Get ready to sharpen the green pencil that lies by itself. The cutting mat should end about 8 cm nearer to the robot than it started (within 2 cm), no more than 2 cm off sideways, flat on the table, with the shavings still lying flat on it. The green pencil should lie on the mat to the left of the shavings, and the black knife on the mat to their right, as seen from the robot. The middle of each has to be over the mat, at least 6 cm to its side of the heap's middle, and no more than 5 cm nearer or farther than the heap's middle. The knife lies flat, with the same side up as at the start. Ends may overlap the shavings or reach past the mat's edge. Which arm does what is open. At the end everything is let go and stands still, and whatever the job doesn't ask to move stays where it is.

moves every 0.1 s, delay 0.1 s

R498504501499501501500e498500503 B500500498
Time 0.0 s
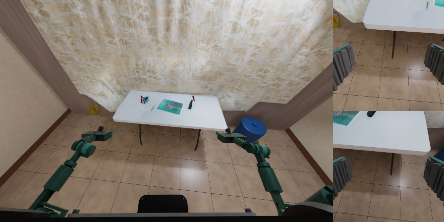C546 R615695379501566575600499499080e616647254 L387695382502567574600499498080e381646255 E500545

R490512504496502503500e493500512 L503505497
R479522508492503506500e487500524 L503505497
R467531511487504509500e480499536 L501503497
R454535512484504511500e474495545 L501503497
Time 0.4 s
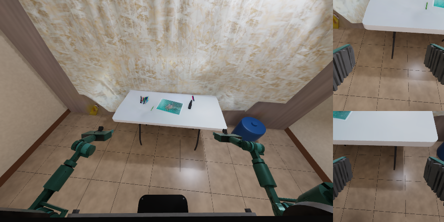C546 R607706381499575566600507494080e611646262 L387695382502567574600499498080e381646255 E500545

R442533511482504511500e470491551 L502504498
R434527507480503510500e468485555 L501502499
R431518503478502507500e467479558
R432507499478502504500e466472558
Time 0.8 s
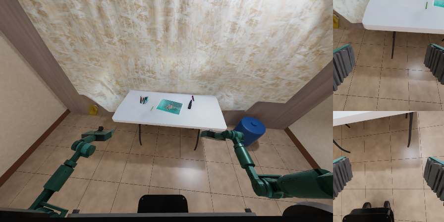C546 R581719382490591540597518483080e599640283 L386696382502567574600499498080e381646255 E500545

R437496496480501501500e467468554
R446488492481500498500e469464549
R459481490484499496500e472463543
R471477491487499494500e476465534
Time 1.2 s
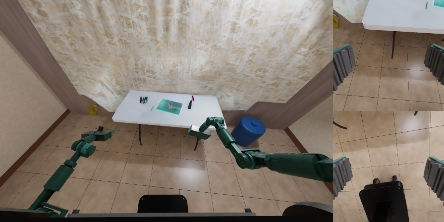C546 R558716378491599512597511477080e587627304 L386696382502567574600499498080e381646255 E500545

R481478492490500493500e480468528
R488480496493500494500e485475520
R495488498496499496500e491484512
R498494500e497495504
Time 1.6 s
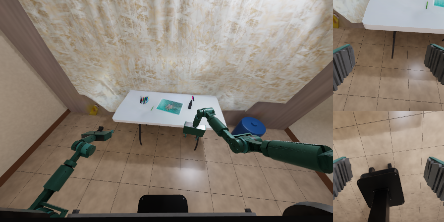C546 R553709375500600500597500476080e580617313 L386696382502567574600499498080e381646255 E500545

R500498502
hold
R500499502
hold
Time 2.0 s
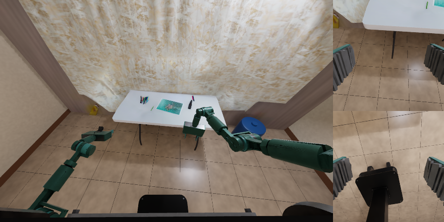C546 R553709374500600499597500477080e579615314 L386696382502567574600499498080e381646255 E500545

hold
R498504505
R497508508
R496507509
R495508509
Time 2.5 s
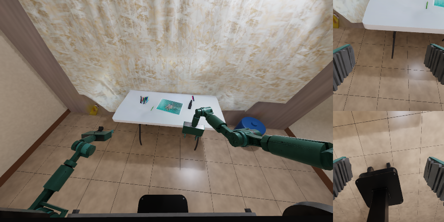C546 R552712376500600499597499477080e578610318 L386696382502567574600499498080e381648255 E500545

R495508511
R496511511e497511508 L500503500
R496511510e497514506
R496512509 L500497500
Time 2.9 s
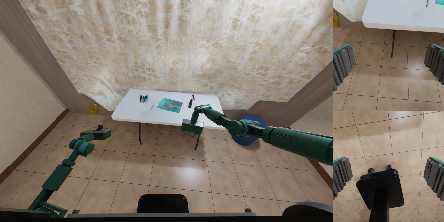C546 R550707380500600500597500477080e576600324 L387689382502567574600499498080e380646256 E500545

R497508506 L500494500
R497507506 L501493499
R497508507 L500492499
R497509506 L500492499
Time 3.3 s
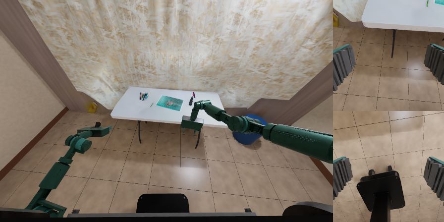C546 R549700383500600500597500477080e575595326 L387680382502567574600499498080e379646257 E500545

R497508506 L500492499
R497507506 L501491499
R498507505 L500491499
R498506504 L500491499
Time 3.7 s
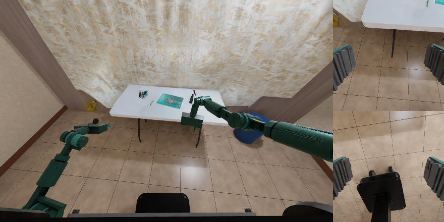C546 R548696385500600500597500477080e574593327 L387673382502567574600499498080e378646260 E500545

R498504504 L500491499
R498505504 L501494499e499507505
R499504503 L500494499e499508506
R497504502e505506500 L500494499e500503504
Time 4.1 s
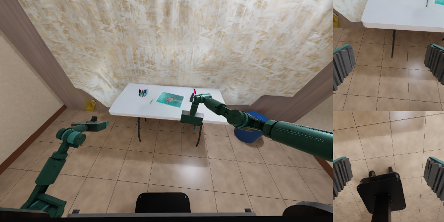C546 R547692387500600500597500477080e573590328 L387667382502567574600499498080e378645262 E500545

R498504503e507509502 L500493500
R500504503 L500496500e499504504
R500503502 L500496499
R499504503500500500500 L500496499
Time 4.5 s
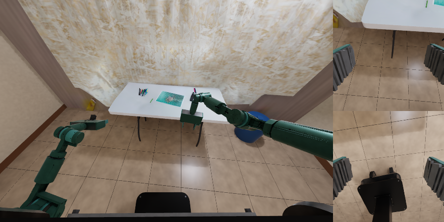C546 R547690387500600500597500477080e572589328 L387662381502567574600499498080e377644264 E500545

R499505504 L500498500
R499503503 L500496500
R498503503e502509502 L500496500e499513511
R498504503
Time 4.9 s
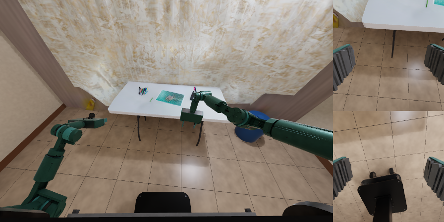C546 R546687389500600500597500477080e572587328 L387659382502567574600499498080e377644266 E500545

R499503503 L500497499
R499503502 L500497500e499508507
L500496500
Re503504501 L500496500
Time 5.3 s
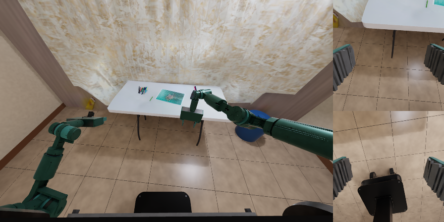C546 R546686389500600500597500477080e572586329 L387657381502567574600499498080e377644268 E500545

Re503504501 L500497500
Re504504501
Re503504501
Re504504501
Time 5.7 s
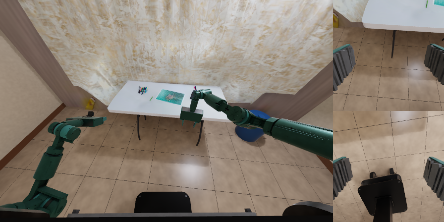C546 R546686389500600500597500477080e572586329 L387656381502567574600499498080e377644269 E500545

Re504504501
B505499500
B510499500
B514498500
B518497500
B519496500
B519496500
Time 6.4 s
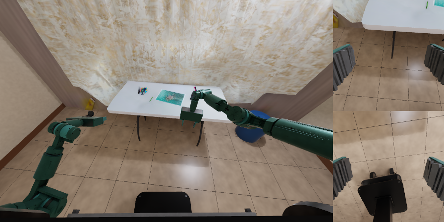C546 R546686389500600500597500477080e572586329 L387656382502567574600499498080e377644268 E500545

B520496500
B520496500
B520496500
B520496500
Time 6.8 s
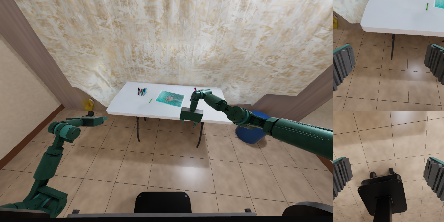C546 R546686389500600500597500477080e572586328 L387656382502567574600499498080e377644268 E500545

B519496500
B519496500
B519497500
B519497500
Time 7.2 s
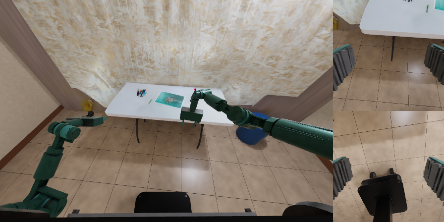C546 R546686389500600500597500477080e572586329 L387656382502567574600499498080e377644268 E500545

B519497500
B519496500
B520496500
B520496500
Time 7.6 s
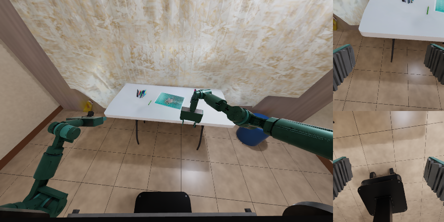C546 R546686389500600500597500477080e572586329 L387656382502567574600499498080e377644268 E500545

B520496500
B520496500
B519496500
B519496500
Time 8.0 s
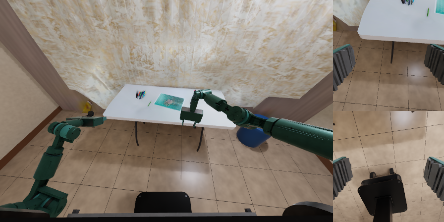C546 R546686389500600500597500477080e572586329 L387656382502567574600499498080e377644268 E500545

B519496500
B519496500
B519496500
B520496500
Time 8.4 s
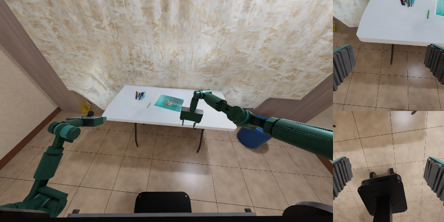C546 R546686389500600500597500477080e572586329 L387656382502567574600499498080e377644268 E500545

B520497500
B520497500
B520497500
B519496500
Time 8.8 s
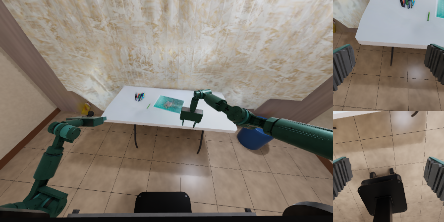C546 R546686389500600500597500477080e572586328 L387656382502567574600499498080e377644268 E500545

B519496500
B519496500
B519496500
B519496500
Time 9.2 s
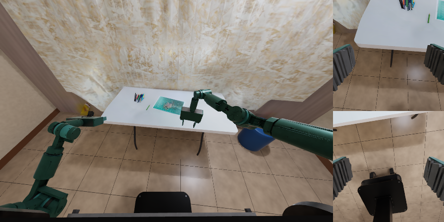C546 R546686389500600500597500477080e572586329 L387656382502567574600499498080e377644268 E500545

B519496500
B520496500
B520496500
B520496500
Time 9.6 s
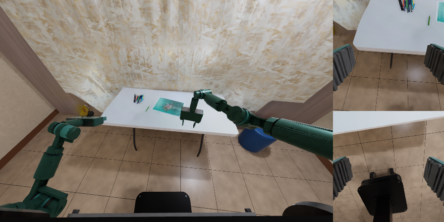C546 R546686389500600500597500477080e572586329 L387656382502567574600499498080e377644268 E500545

B520496500
B519496500
B519497500
B519497500
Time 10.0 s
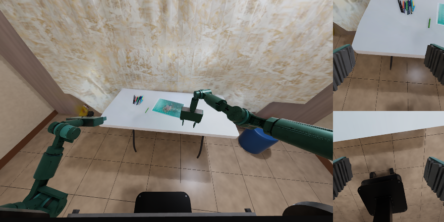C546 R546686389500600500597500477080e572586329 L387656382502567574600499498080e377644268 E500545

B519497500
B519496500
B520496500
B520496500
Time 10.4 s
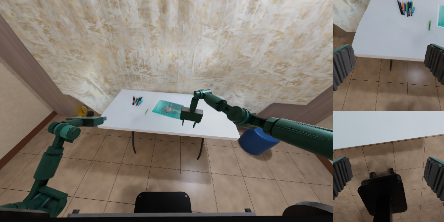C546 R546686389500600500597500477080e572586329 L387656382502567574600499498080e377644268 E500545

B520496500
B520496500
B519496500
B519496500
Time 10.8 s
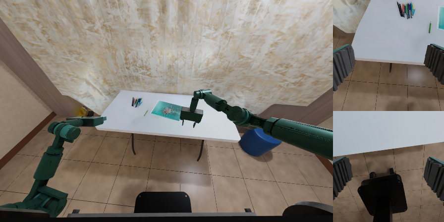C546 R546686389500600500597500477080e572586329 L387656382502567574600499498080e377644268 E500545

B519496500
B519496500
B519496500
B520496500
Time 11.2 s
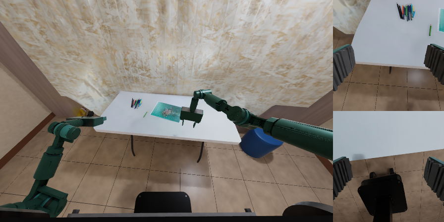C546 R546686389500600500597500477080e572586329 L387656382502567574600499498080e377644268 E500545

B520497500
B520497500
B520497500
B519496500
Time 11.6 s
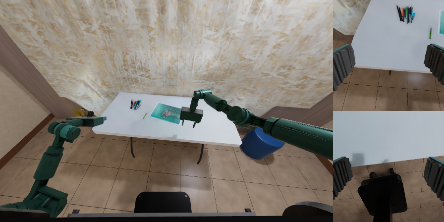C546 R546686389500600500597500477080e572586328 L387656382502567574600499498080e377644268 E500545

B519496500
B519496500
B519496500
B519496500
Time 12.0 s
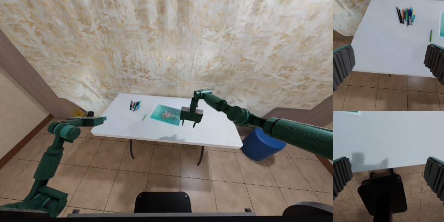C546 R546686389500600500597500477080e572586329 L387656382502567574600499498080e377644268 E500545

B520496500
B520496500
B520496500
B520496500
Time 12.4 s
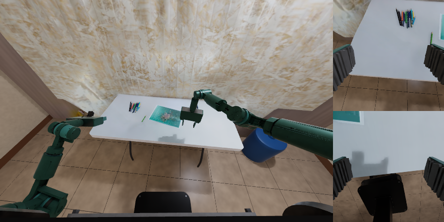C546 R546686389500600500597500477080e572586328 L387656382502567574600499498080e377644268 E500545

B519496501
B519496501
B519497500
B519497500
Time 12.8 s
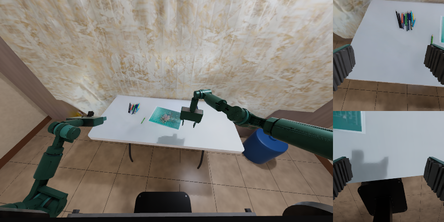C546 R546686389500600500597500477080e572586329 L387656382502567574600499498080e377644268 E500545

B519497500
B519496500
B520496500
B520496500
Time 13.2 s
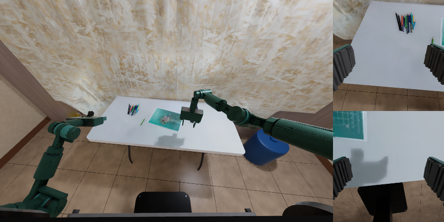C546 R546686389500600500597500477080e572586329 L387656382502567574600499498080e377644268 E500545

B520496500
B520496500
B519496500
B519496500
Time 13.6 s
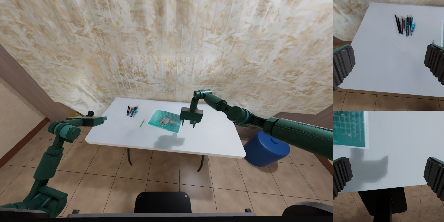C546 R546686389500600500597500477080e572586329 L387656382502567574600499498080e377644268 E500545

B519496500
B519496500
B519496500
B520496500
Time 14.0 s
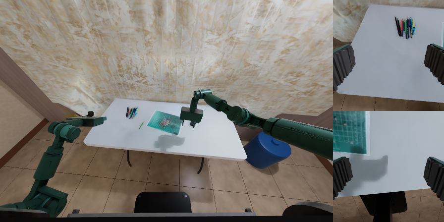C546 R546686389500600500597500477080e572586329 L387656382502567574600499498080e377644268 E500545

B520496500
B520496500
B520497500
B519497500
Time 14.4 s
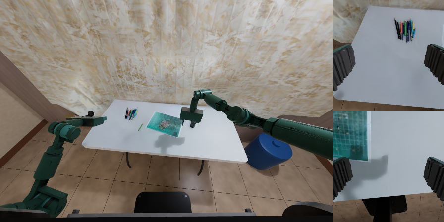C546 R546686389500600500597500477080e572586328 L387656382502567574600499498080e377644268 E500545

B519497500
B519496500
B519496500
B519496500
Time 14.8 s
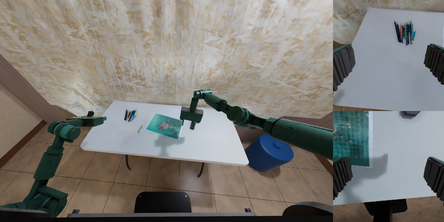C546 R546686389500600500597500477080e572586329 L387656382502567574600499498080e377644268 E500545

B520496500
B520496500
B520496500
B520496500
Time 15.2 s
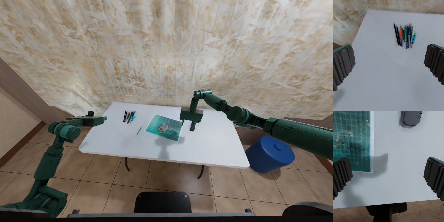C546 R546686389500600500597500477080e572586328 L387656382502567574600499498080e377644268 E500545

B519496500
B519496500
B519496500
B519496500
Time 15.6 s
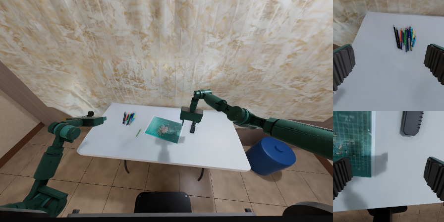C546 R546686389500600500597500477080e572586329 L387656382502567574600499498080e377644268 E500545

B519496500
B519497500
B519497500
B520497500
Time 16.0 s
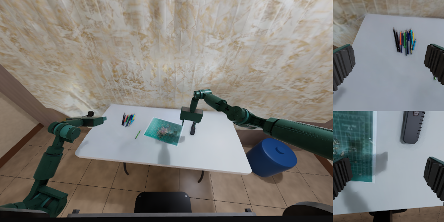C546 R546686389500600500597500477080e572586329 L387656382502567574600499498080e377644268 E500545

B520496500
B520496500
B520496500
B519496500
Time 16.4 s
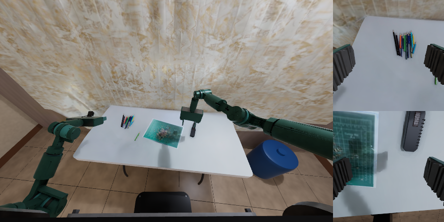C546 R546686389500600500597500477080e572586328 L387656382502567574600499498080e377644268 E500545

B519496500
B519496500
B519496500
B520496500
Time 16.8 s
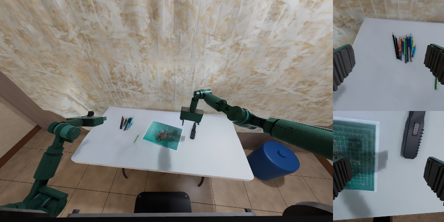C546 R546686389500600500597500477080e572586329 L387656382502567574600499498080e377644268 E500545

B520496500
B520496500
B519496500
B519496500
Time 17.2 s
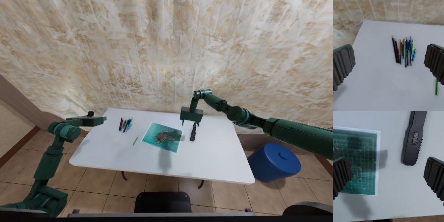C546 R546686389500600500597500477080e572586328 L387656382502567574600499498080e377644268 E500545

B519497500
B519497500
B520497500
B520496500
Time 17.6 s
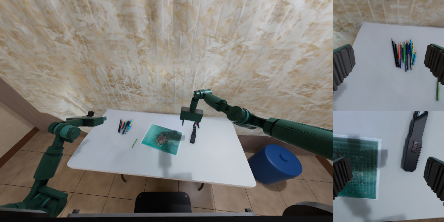C546 R546686389500600500597500477080e572586329 L387656382502567574600499498080e377644268 E500545

B520496500
B519496500
B519496500
B519496500
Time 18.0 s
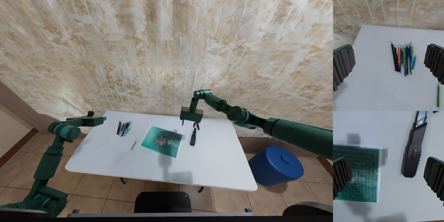C546 R546686389500600500597500477080e572586329 L387656382502567574600499498080e377644268 E500545

B519496500
B520496500
B520496500
B520496500
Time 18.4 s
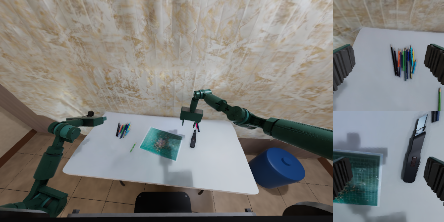C546 R546686389500600500597500477080e572586328 L387656382502567574600499498080e377644268 E500545

B515497500
B509498500
hold
hold
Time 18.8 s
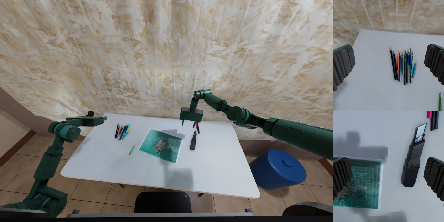C546 R546686389500600500597500477080e572587328 L387656382502567574600499498080e377644268 E500545

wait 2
R504502502501501499500e500503499
R516506506502504497500e503510497
R530511510503508495500e506519495
R541514513505510494500e510528492
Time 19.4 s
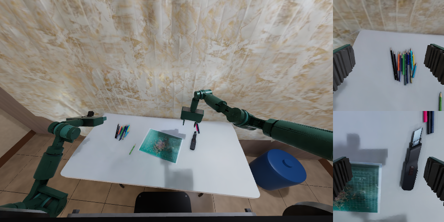C546 R552687392504600503596497471080e573591327 L387655381502567574600499498080e377644268 E500545

R546514514507510493500e513534488
R545511512509510492500e516537485
R538509509510508492500e518540481
R527508503510504494500e520540478
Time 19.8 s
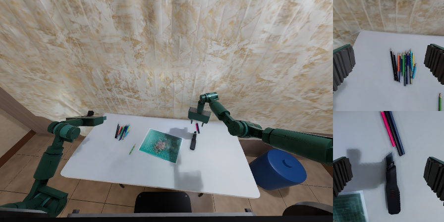C546 R570692398516598515590492457080e579606321 L387655382502567574600499498080e377644268 E500545

R513507495510501496500e522540475
R498508486509498498500e523538473
R486510477507495500500e522534472
R478511468504493501500e521530473
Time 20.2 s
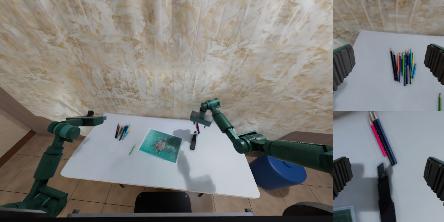C546 R570694393518594529590496457080e588621310 L387655382502567574600499498080e377644268 E500545

R474511463502492502500e520524475
R475510463501492503500e518520478
R481508468500494502500e514514482
R489505480500496501500e508508489
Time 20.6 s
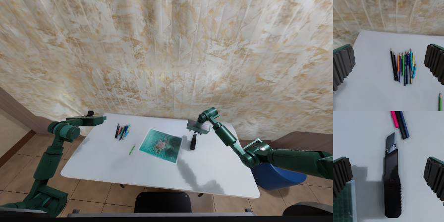C546 R560698379512594532594499467080e594630302 L387655382502567574600499498080e377644268 E500545

R496501492e503503496
hold
hold
hold
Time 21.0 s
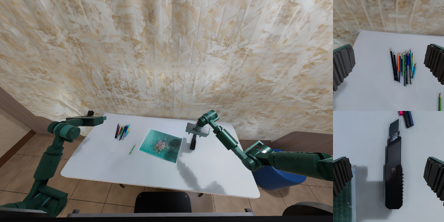C546 R559699377511594532595500469080e596631300 L387655382502567574600499498080e378644269 E500545

hold
L509507499498501500500e502500501
L532528496493505500500e507500503
L559553489486510500500e514500505
L578570478482512500500e520500507
L583576467480513502500e522499507
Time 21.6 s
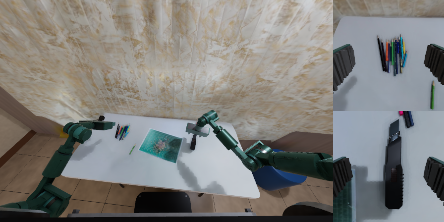C546 R559699377511594532595500468080e596631300 L408676377510579560599498486080e382644270 E500545

L577574458480513505500e523498508
L563564456483512506500e522498507
L544548462487509505500e518498505
L524528476492505504500e511498504
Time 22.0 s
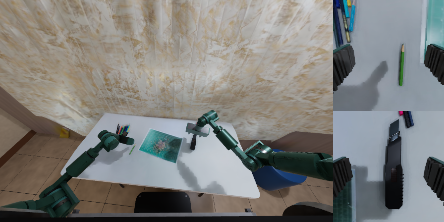C546 R559699377511594532595500468080e596631300 L436704359512593535595499470080e390644273 E500545

L509510491497502502500e505499502
L502501499
hold
hold
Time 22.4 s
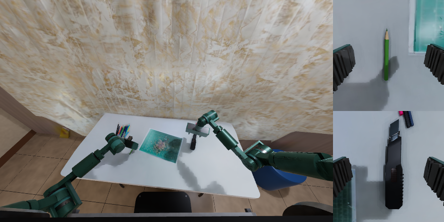C546 R559699377511594532595500468080e596631300 L439706357511594533595500468080e392643273 E500545

hold
L500509501e499500500
L498528503500501500500e498500499
L497531502e498500498
L498515500e499500499
L500502500
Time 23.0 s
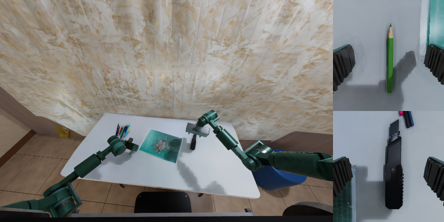C546 R559699377511594532595500468080e596631299 L437716358511594533595500468080e392643273 E500545

hold
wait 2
R501517496e499503495
R502549487e500509484
R504556482e500510482
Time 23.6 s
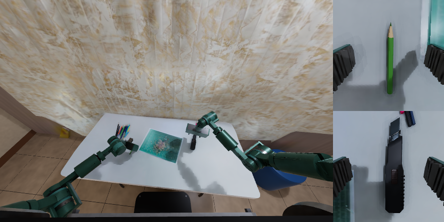C546 R561708375511594533595500468080e596632298 L437716358511594533595500468080e392643273 E500545

R502529488e500505490
R500506497
hold
hold
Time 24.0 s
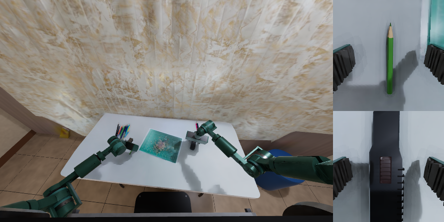C546 R561716371511594532595499468080e596634294 L437716358511594533595500468080e392643273 E500545

hold
R500501501500500500481 L500502500500501500460
R500502500500500500481 L500503500500501500460
R499502500500500500489 L500502501500500500465
R500503500 L500501500500500500477
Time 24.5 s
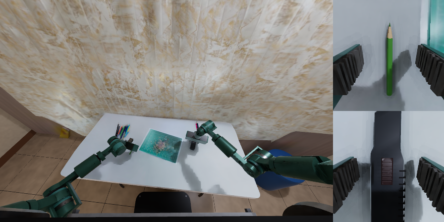C546 R561716372511594532595499469063e596634294 L437716358511594533595500467048e392643273 E500545

R500503500 L500500500500500500488
R500502500 L500499500500500500495
R500503500
R500504500
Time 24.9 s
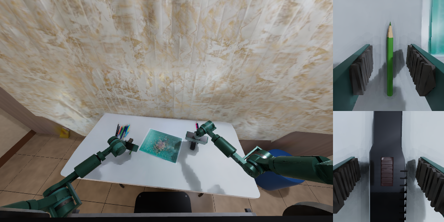C546 R561718372511594532595499469062e596634294 L437717358511594533595500467037e392643273 E500545

R500503500
R500502500
R500503500
R500502500
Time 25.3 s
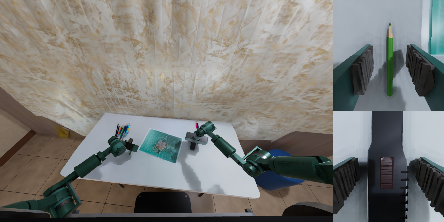C546 R561719372511594532595499469061e595634294 L437717358511594533595500467037e392643273 E500545

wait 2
R500499500
R500498500
hold
R500498499
R500496500
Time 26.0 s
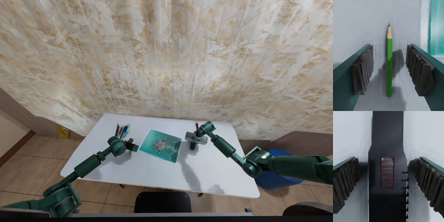C546 R560718372511594533595500469061e595634294 L437717358511594533595500467037e392643273 E500545

R500498500
hold
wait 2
L500502500
L500503500
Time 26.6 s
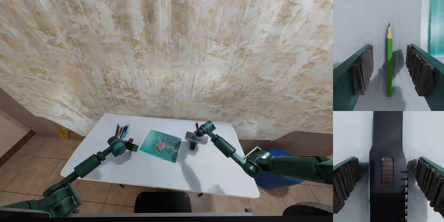C546 R560718372511594533595500469061e595634294 L437717358511594533595500467037e392643273 E500545

L500503500
L500503500
L500503500
L500502500
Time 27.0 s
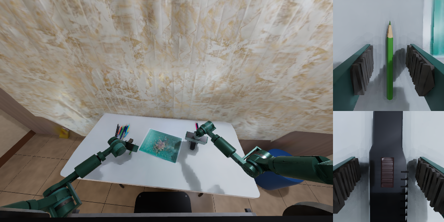C546 R560718372511594533595500469061e595634294 L437718358511594533594500467037e392643273 E500545

L500502500
L500503500
L500503500
L500503500
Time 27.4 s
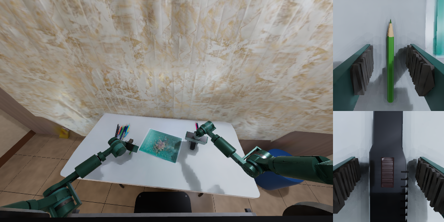C546 R560718372511594533595500469061e595634294 L437719358511594533594500467037e392643273 E500545

L500500500
L500500500
L499500499
hold
hold
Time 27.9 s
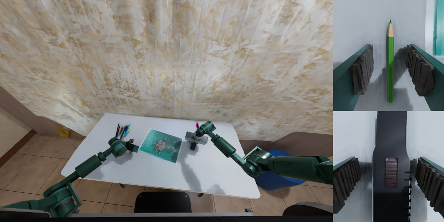C546 R560718372511594533595500469061e595634294 L438719358512593534594500467037e392643273 E500545

L501499500
L501498500
R500500500500500500461 L500498500500500500464
R500500500500500500461 L500499500500500500464
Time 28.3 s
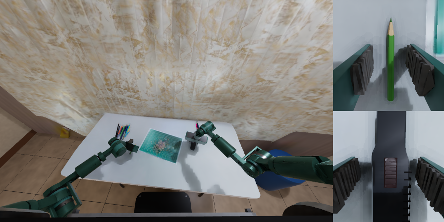C546 R560718372511594533595500469052e595634294 L437719358511594533594500467027e392643273 E500545

R500500500500500500470 L501500500500500500473
R501500500500500500482 L501500501500500500484
R501500500500500500489 L500499501500500500494
R500500500500500500489 L500499500500500500494
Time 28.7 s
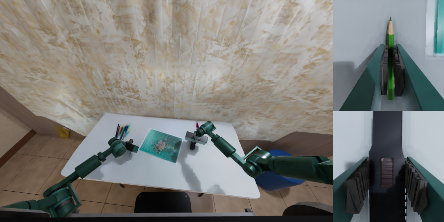C546 R560718372511594532595500469035e595634294 L437719358511594533594500467007e392643273 E500545

R500499500500500500489 L501500500500500500494
R500491499 L501491501
R500482499 L500482500
R501472500 L500472500
R501465500 L500465500
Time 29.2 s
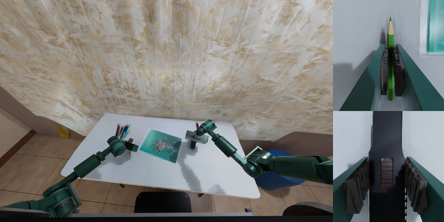C546 R560711372511594532595500468035e596634294 L437712357511594533595500467007e392643273 E500545

R501478500 L501478500
R501494501 L501494501
hold
hold
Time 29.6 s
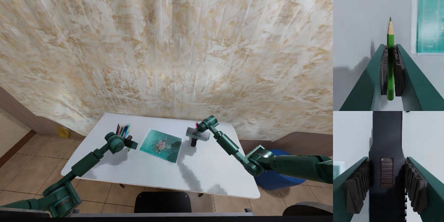C546 R560705372511594533595500468035e596634295 L438706358511594533595500467007e391643274 E500545

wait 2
R488504496500498500490e492500499
R456513487499493500490e473497497
R421519476499486501490e451493494
R401516469500481501490e441489491
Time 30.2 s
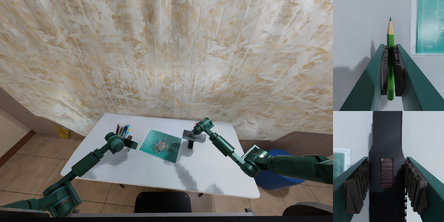C546 R544711367508594532598499479035e588633294 L438706358511594533595500467007e391643274 E500545

R407509467501481501490e445486491
R436502476501487501490e463488494
R473499490500495500490e484494498
R495499499
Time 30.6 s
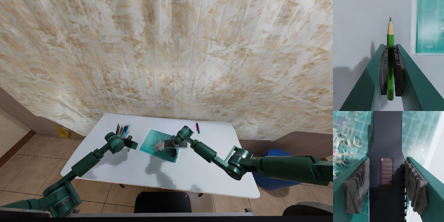C546 R517713357501594534600500498035e572629291 L438706358511594533595500467007e391643274 E500545

hold
hold
hold
L503502501500499500494e503499502
L514507505499495500494e514498506
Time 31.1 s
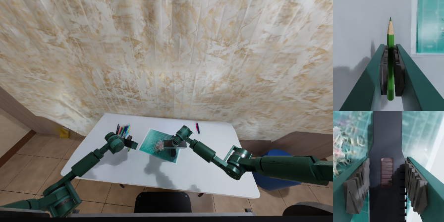C546 R517713357501594534600500498035e571629291 L437707357511594533595500468007e394643275 E500545

L527512508499490499494e527495512
L539512511499488499494e537492515
L543512511500487500494e543488517
L545508511501487500494e543486516
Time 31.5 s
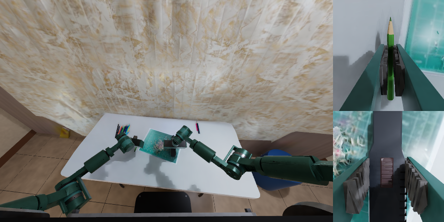C546 R517713357501594534600500498035e571629291 L451713361505594533599499486007e405640279 E500545

L540504508501489500494e539485514
L532500507502492501494e532486510
L520499504502496501494e520491506
L509499502e507496502
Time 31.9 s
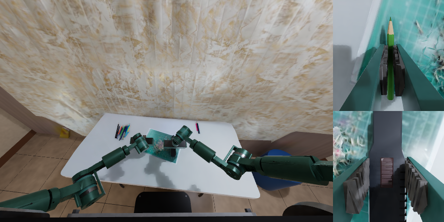C546 R517713357501594534600500498035e571629291 L464715363501594534600500498007e417635284 E500545

hold
hold
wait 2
R500501500 L500501500
R500503500 L500503500
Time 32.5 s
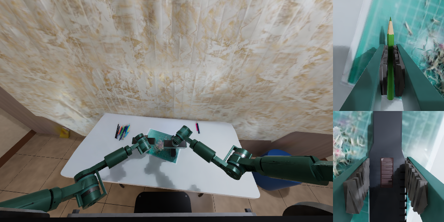C546 R517714357501594534600500498035e571629291 L465715364501594535600500498007e419635284 E500545

R500504500 L500504500
R500503500 L500504500e494499507
R500503500 L500504500e493499508
R500503500e504498505 L499504501
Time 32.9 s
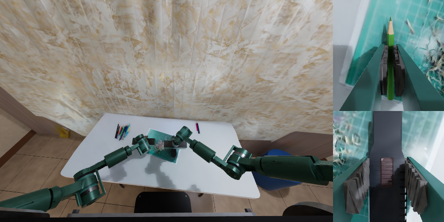C546 R517715357501594534600499498035e571628292 L465716364501594535600500498007e418635285 E500545

R500504500e504498506 L500503501
R500504501 L500504500
R500503500 L500504500
R500503500 L500503500e494499506
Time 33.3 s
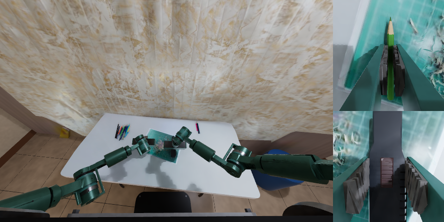C546 R517717357501594533600500498035e571628293 L464718364501594535600500498007e417634287 E500545

R500504500 L500503500e493498507
R500503500 L498504500
R500503500 L500504500
R500500500 L500500500
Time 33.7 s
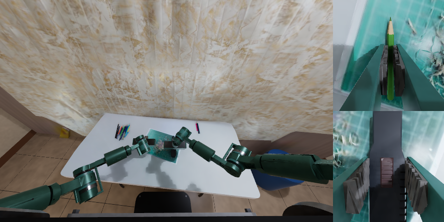C546 R517717358501594534600499498035e571627293 L466718365501593536600500498007e416634288 E500545

R500500500 L500500500
hold
hold
R500500499500500500526 L500501499500500500522
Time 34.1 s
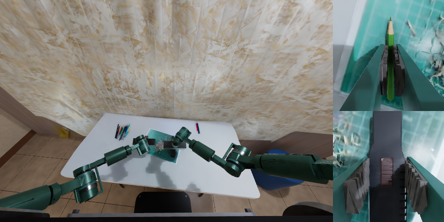C546 R517717358501594534600500498035e571627293 L465718365501593536600500498007e416634288 E500545

R500500500500500500526 L500501499500500500522
R500501500500500500519 L500500499500500500516
R500500500500500500507
hold
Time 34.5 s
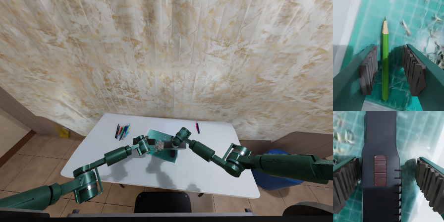C546 R517718357501594534600500498060e571627293 L466718365502593536600499498028e416634288 E500545

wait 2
R500502500 L500501500
R500503500 L500502500
R500504500
R500503500 L500502500
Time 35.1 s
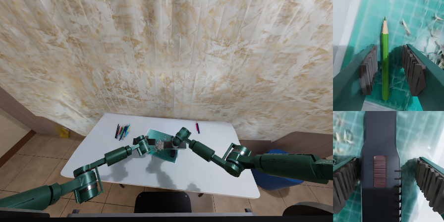C546 R517718358501594534600499498060e571627293 L466718365501593536600500497028e416634288 E500545

R500500500 L500500500 B500500500
L500500500
R501500501 L496504495
L500497499
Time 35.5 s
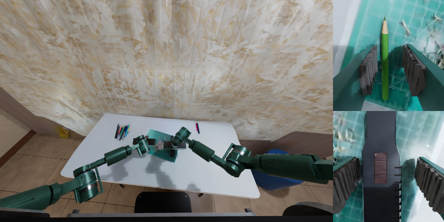C546 R517718357501594534600499498060e571627293 L465718365501593536600500497028e416634288 E500545

hold
R500501500
R500502500 L500500501
hold
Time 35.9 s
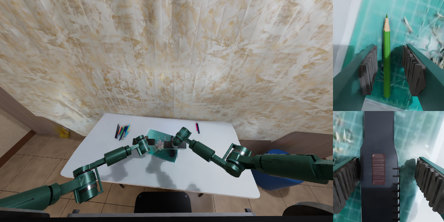C546 R517718358501594534600500498060e571627293 L465718364501593535600500498028e416634288 E500545

hold
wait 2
R501502500 L500501500
R500503500 L500502500
hold
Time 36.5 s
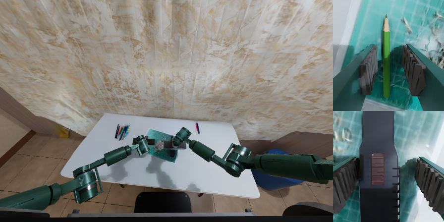C546 R517718358501594534600499498060e571627293 L465718365501593536600500498028e416634288 E500545

hold
hold
hold
R500501498 L500502498
R500501496 L501502496
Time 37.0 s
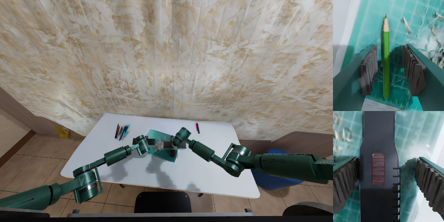C546 R517718358501594534600499498060e571627293 L465719365501593536600500498028e416634288 E500545

R500501492 L501502493
R500501490 L500502490
R501501489 L499502488
R501501489 L499502488e490503499
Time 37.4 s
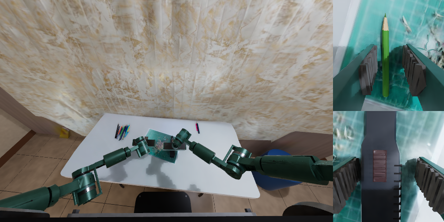C546 R516718355500594535600500498060e572629291 L465718362501593537600500497028e415635286 E500545

R501501490e506503500 L499502489e489502501
R501501490e506502501 L499502489
R501501490 L499502489
R501501490 L499502489
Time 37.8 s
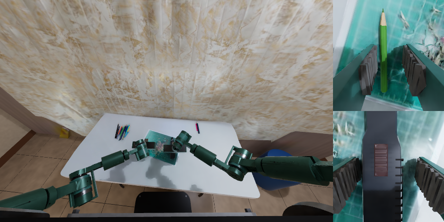C546 R516718351500594535600500498060e574631290 L466718358502593537600499497028e412636285 E500545

R501501489 L499502489
R501501489 L499502488
R500501490 L499502488e491502500
R500501490 L499502489e491501501
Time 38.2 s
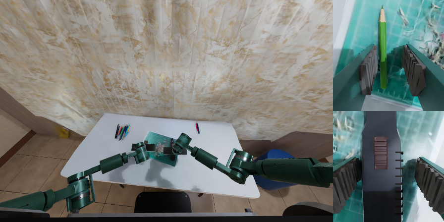C546 R516718347500594535600500498060e576632288 L466718354502593537600499497028e410638283 E500545

R501501490e505501500 L498502490
R501501489e505501501 L498502489
R501501490 L498502488
R501501490 L499502488
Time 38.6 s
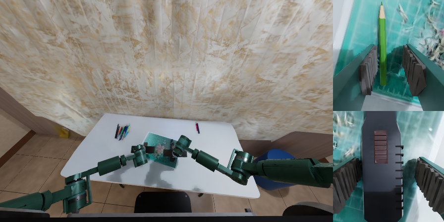C546 R516718343500594535600500498060e577633287 L466718350502593537600499497028e408639282 E500545

R501501490 L499502489
R500501490 L499502489e493501499
R500501490 L499502488e493501500
R501501490 L498502489
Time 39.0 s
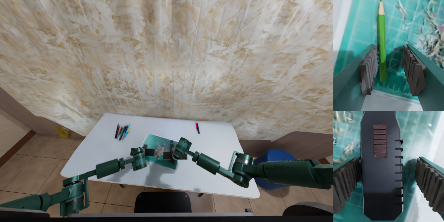C546 R516718339500594535600500498060e578634285 L466718346502593537600499497028e406639280 E500545

R501501493 L499502492
R501501494e503499503 L499502493
R501501493e503500503 L499502492
R500500494 L499503491
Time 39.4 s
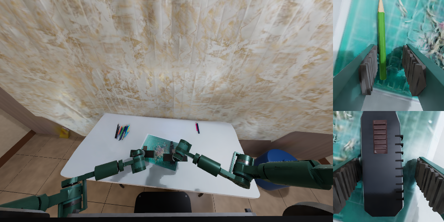C546 R516718337500594535600500498060e579635284 L466718344502593537600499497028e405640279 E500545

R501501493 L499503492
R501501493 L499502493e495500502
R501501494 L499502493e495500503
R501501495 L498502493
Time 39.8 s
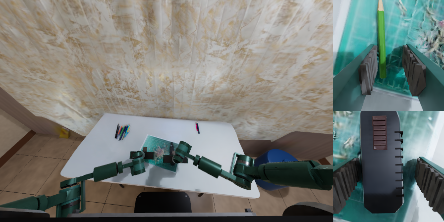C546 R516718334500594535600500498060e580636283 L466718342502593537600499497028e404640279 E500545

R500501495 L499502493
R501501495 L499502494
R501501495 L499502494
R501501495e502499504 L499502494
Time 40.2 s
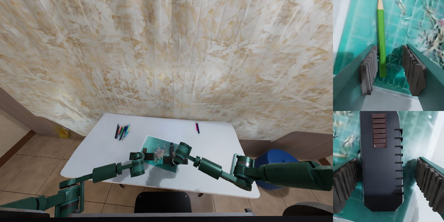C546 R516718333500594535600500498060e580636283 L466718340502593537600499497028e403641278 E500545

R501501495e502499505 L499502494
R500501496 L499502494
R501501496 L499502493
R501501495 L499502493e496500503
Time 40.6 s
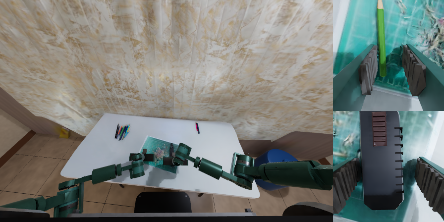C546 R516718331500594535600500498060e581636283 L466718338502593537600499497028e403641278 E500545

R501501495 L499502493e496499503
R500501496 L498502495
R500501497 L499502496
R501501498 L499502497
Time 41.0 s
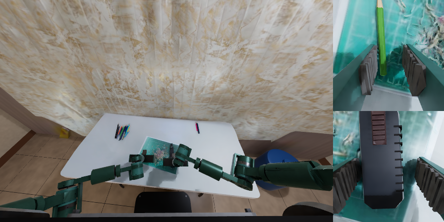C546 R516718330500594535600500499060e581636283 L466718337502593537600499497028e402641278 E500545

R501501498 L499502498
L499502498
L499502498
L499502498
L499502498
L499502498
R501486499 L499487498
R501471499 L499472498
R507458491500500500520 L493458490500500500540
R514451483500500500520 L486451482500500500540
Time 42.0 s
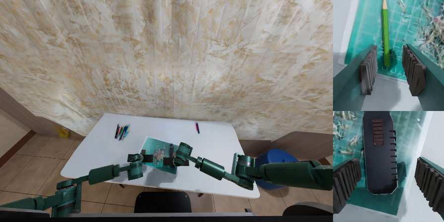C546 R517707328501594534600500497067e584637283 L464708334501594535600499498037e399641277 E500545

R521453476500500500512 L479453475500500500540
R524456472 L477456472500500500531
R515476483 L485477483500500501520
R504494495 L496495496500500501508
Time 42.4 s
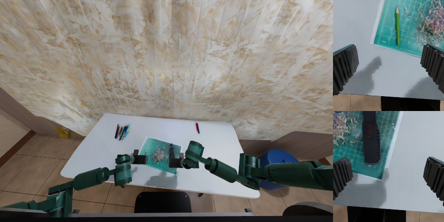C546 R525691318501594534600500498079e590638283 L456692325501594535600499498080e394643274 E500545

hold
hold
hold
hold
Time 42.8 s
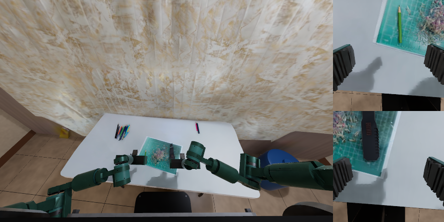C546 R525691318501594534600500498079e590638283 L456692325501594535600500498080e394643274 E500545

hold
hold
hold
hold
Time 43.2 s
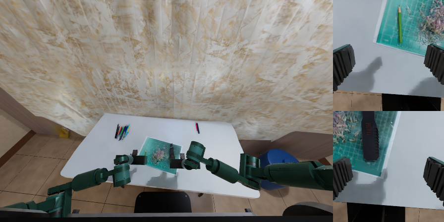C546 R525691318501594534600500498079e590638283 L456692325501594535600500498080e394643274 E500545

hold
hold
hold
hold
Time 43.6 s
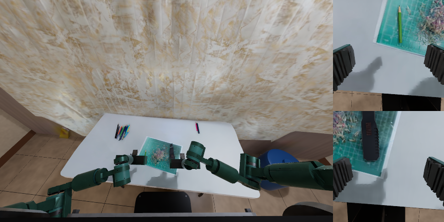C546 R525691318501594534600500498079e590638283 L456692325501594535600500498080e394643274 E500545

hold
hold
hold
hold
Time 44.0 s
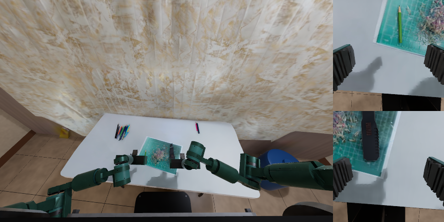C546 R525691318501594534600500498079e590638283 L456692325501594535600500498080e394643274 E500545

done
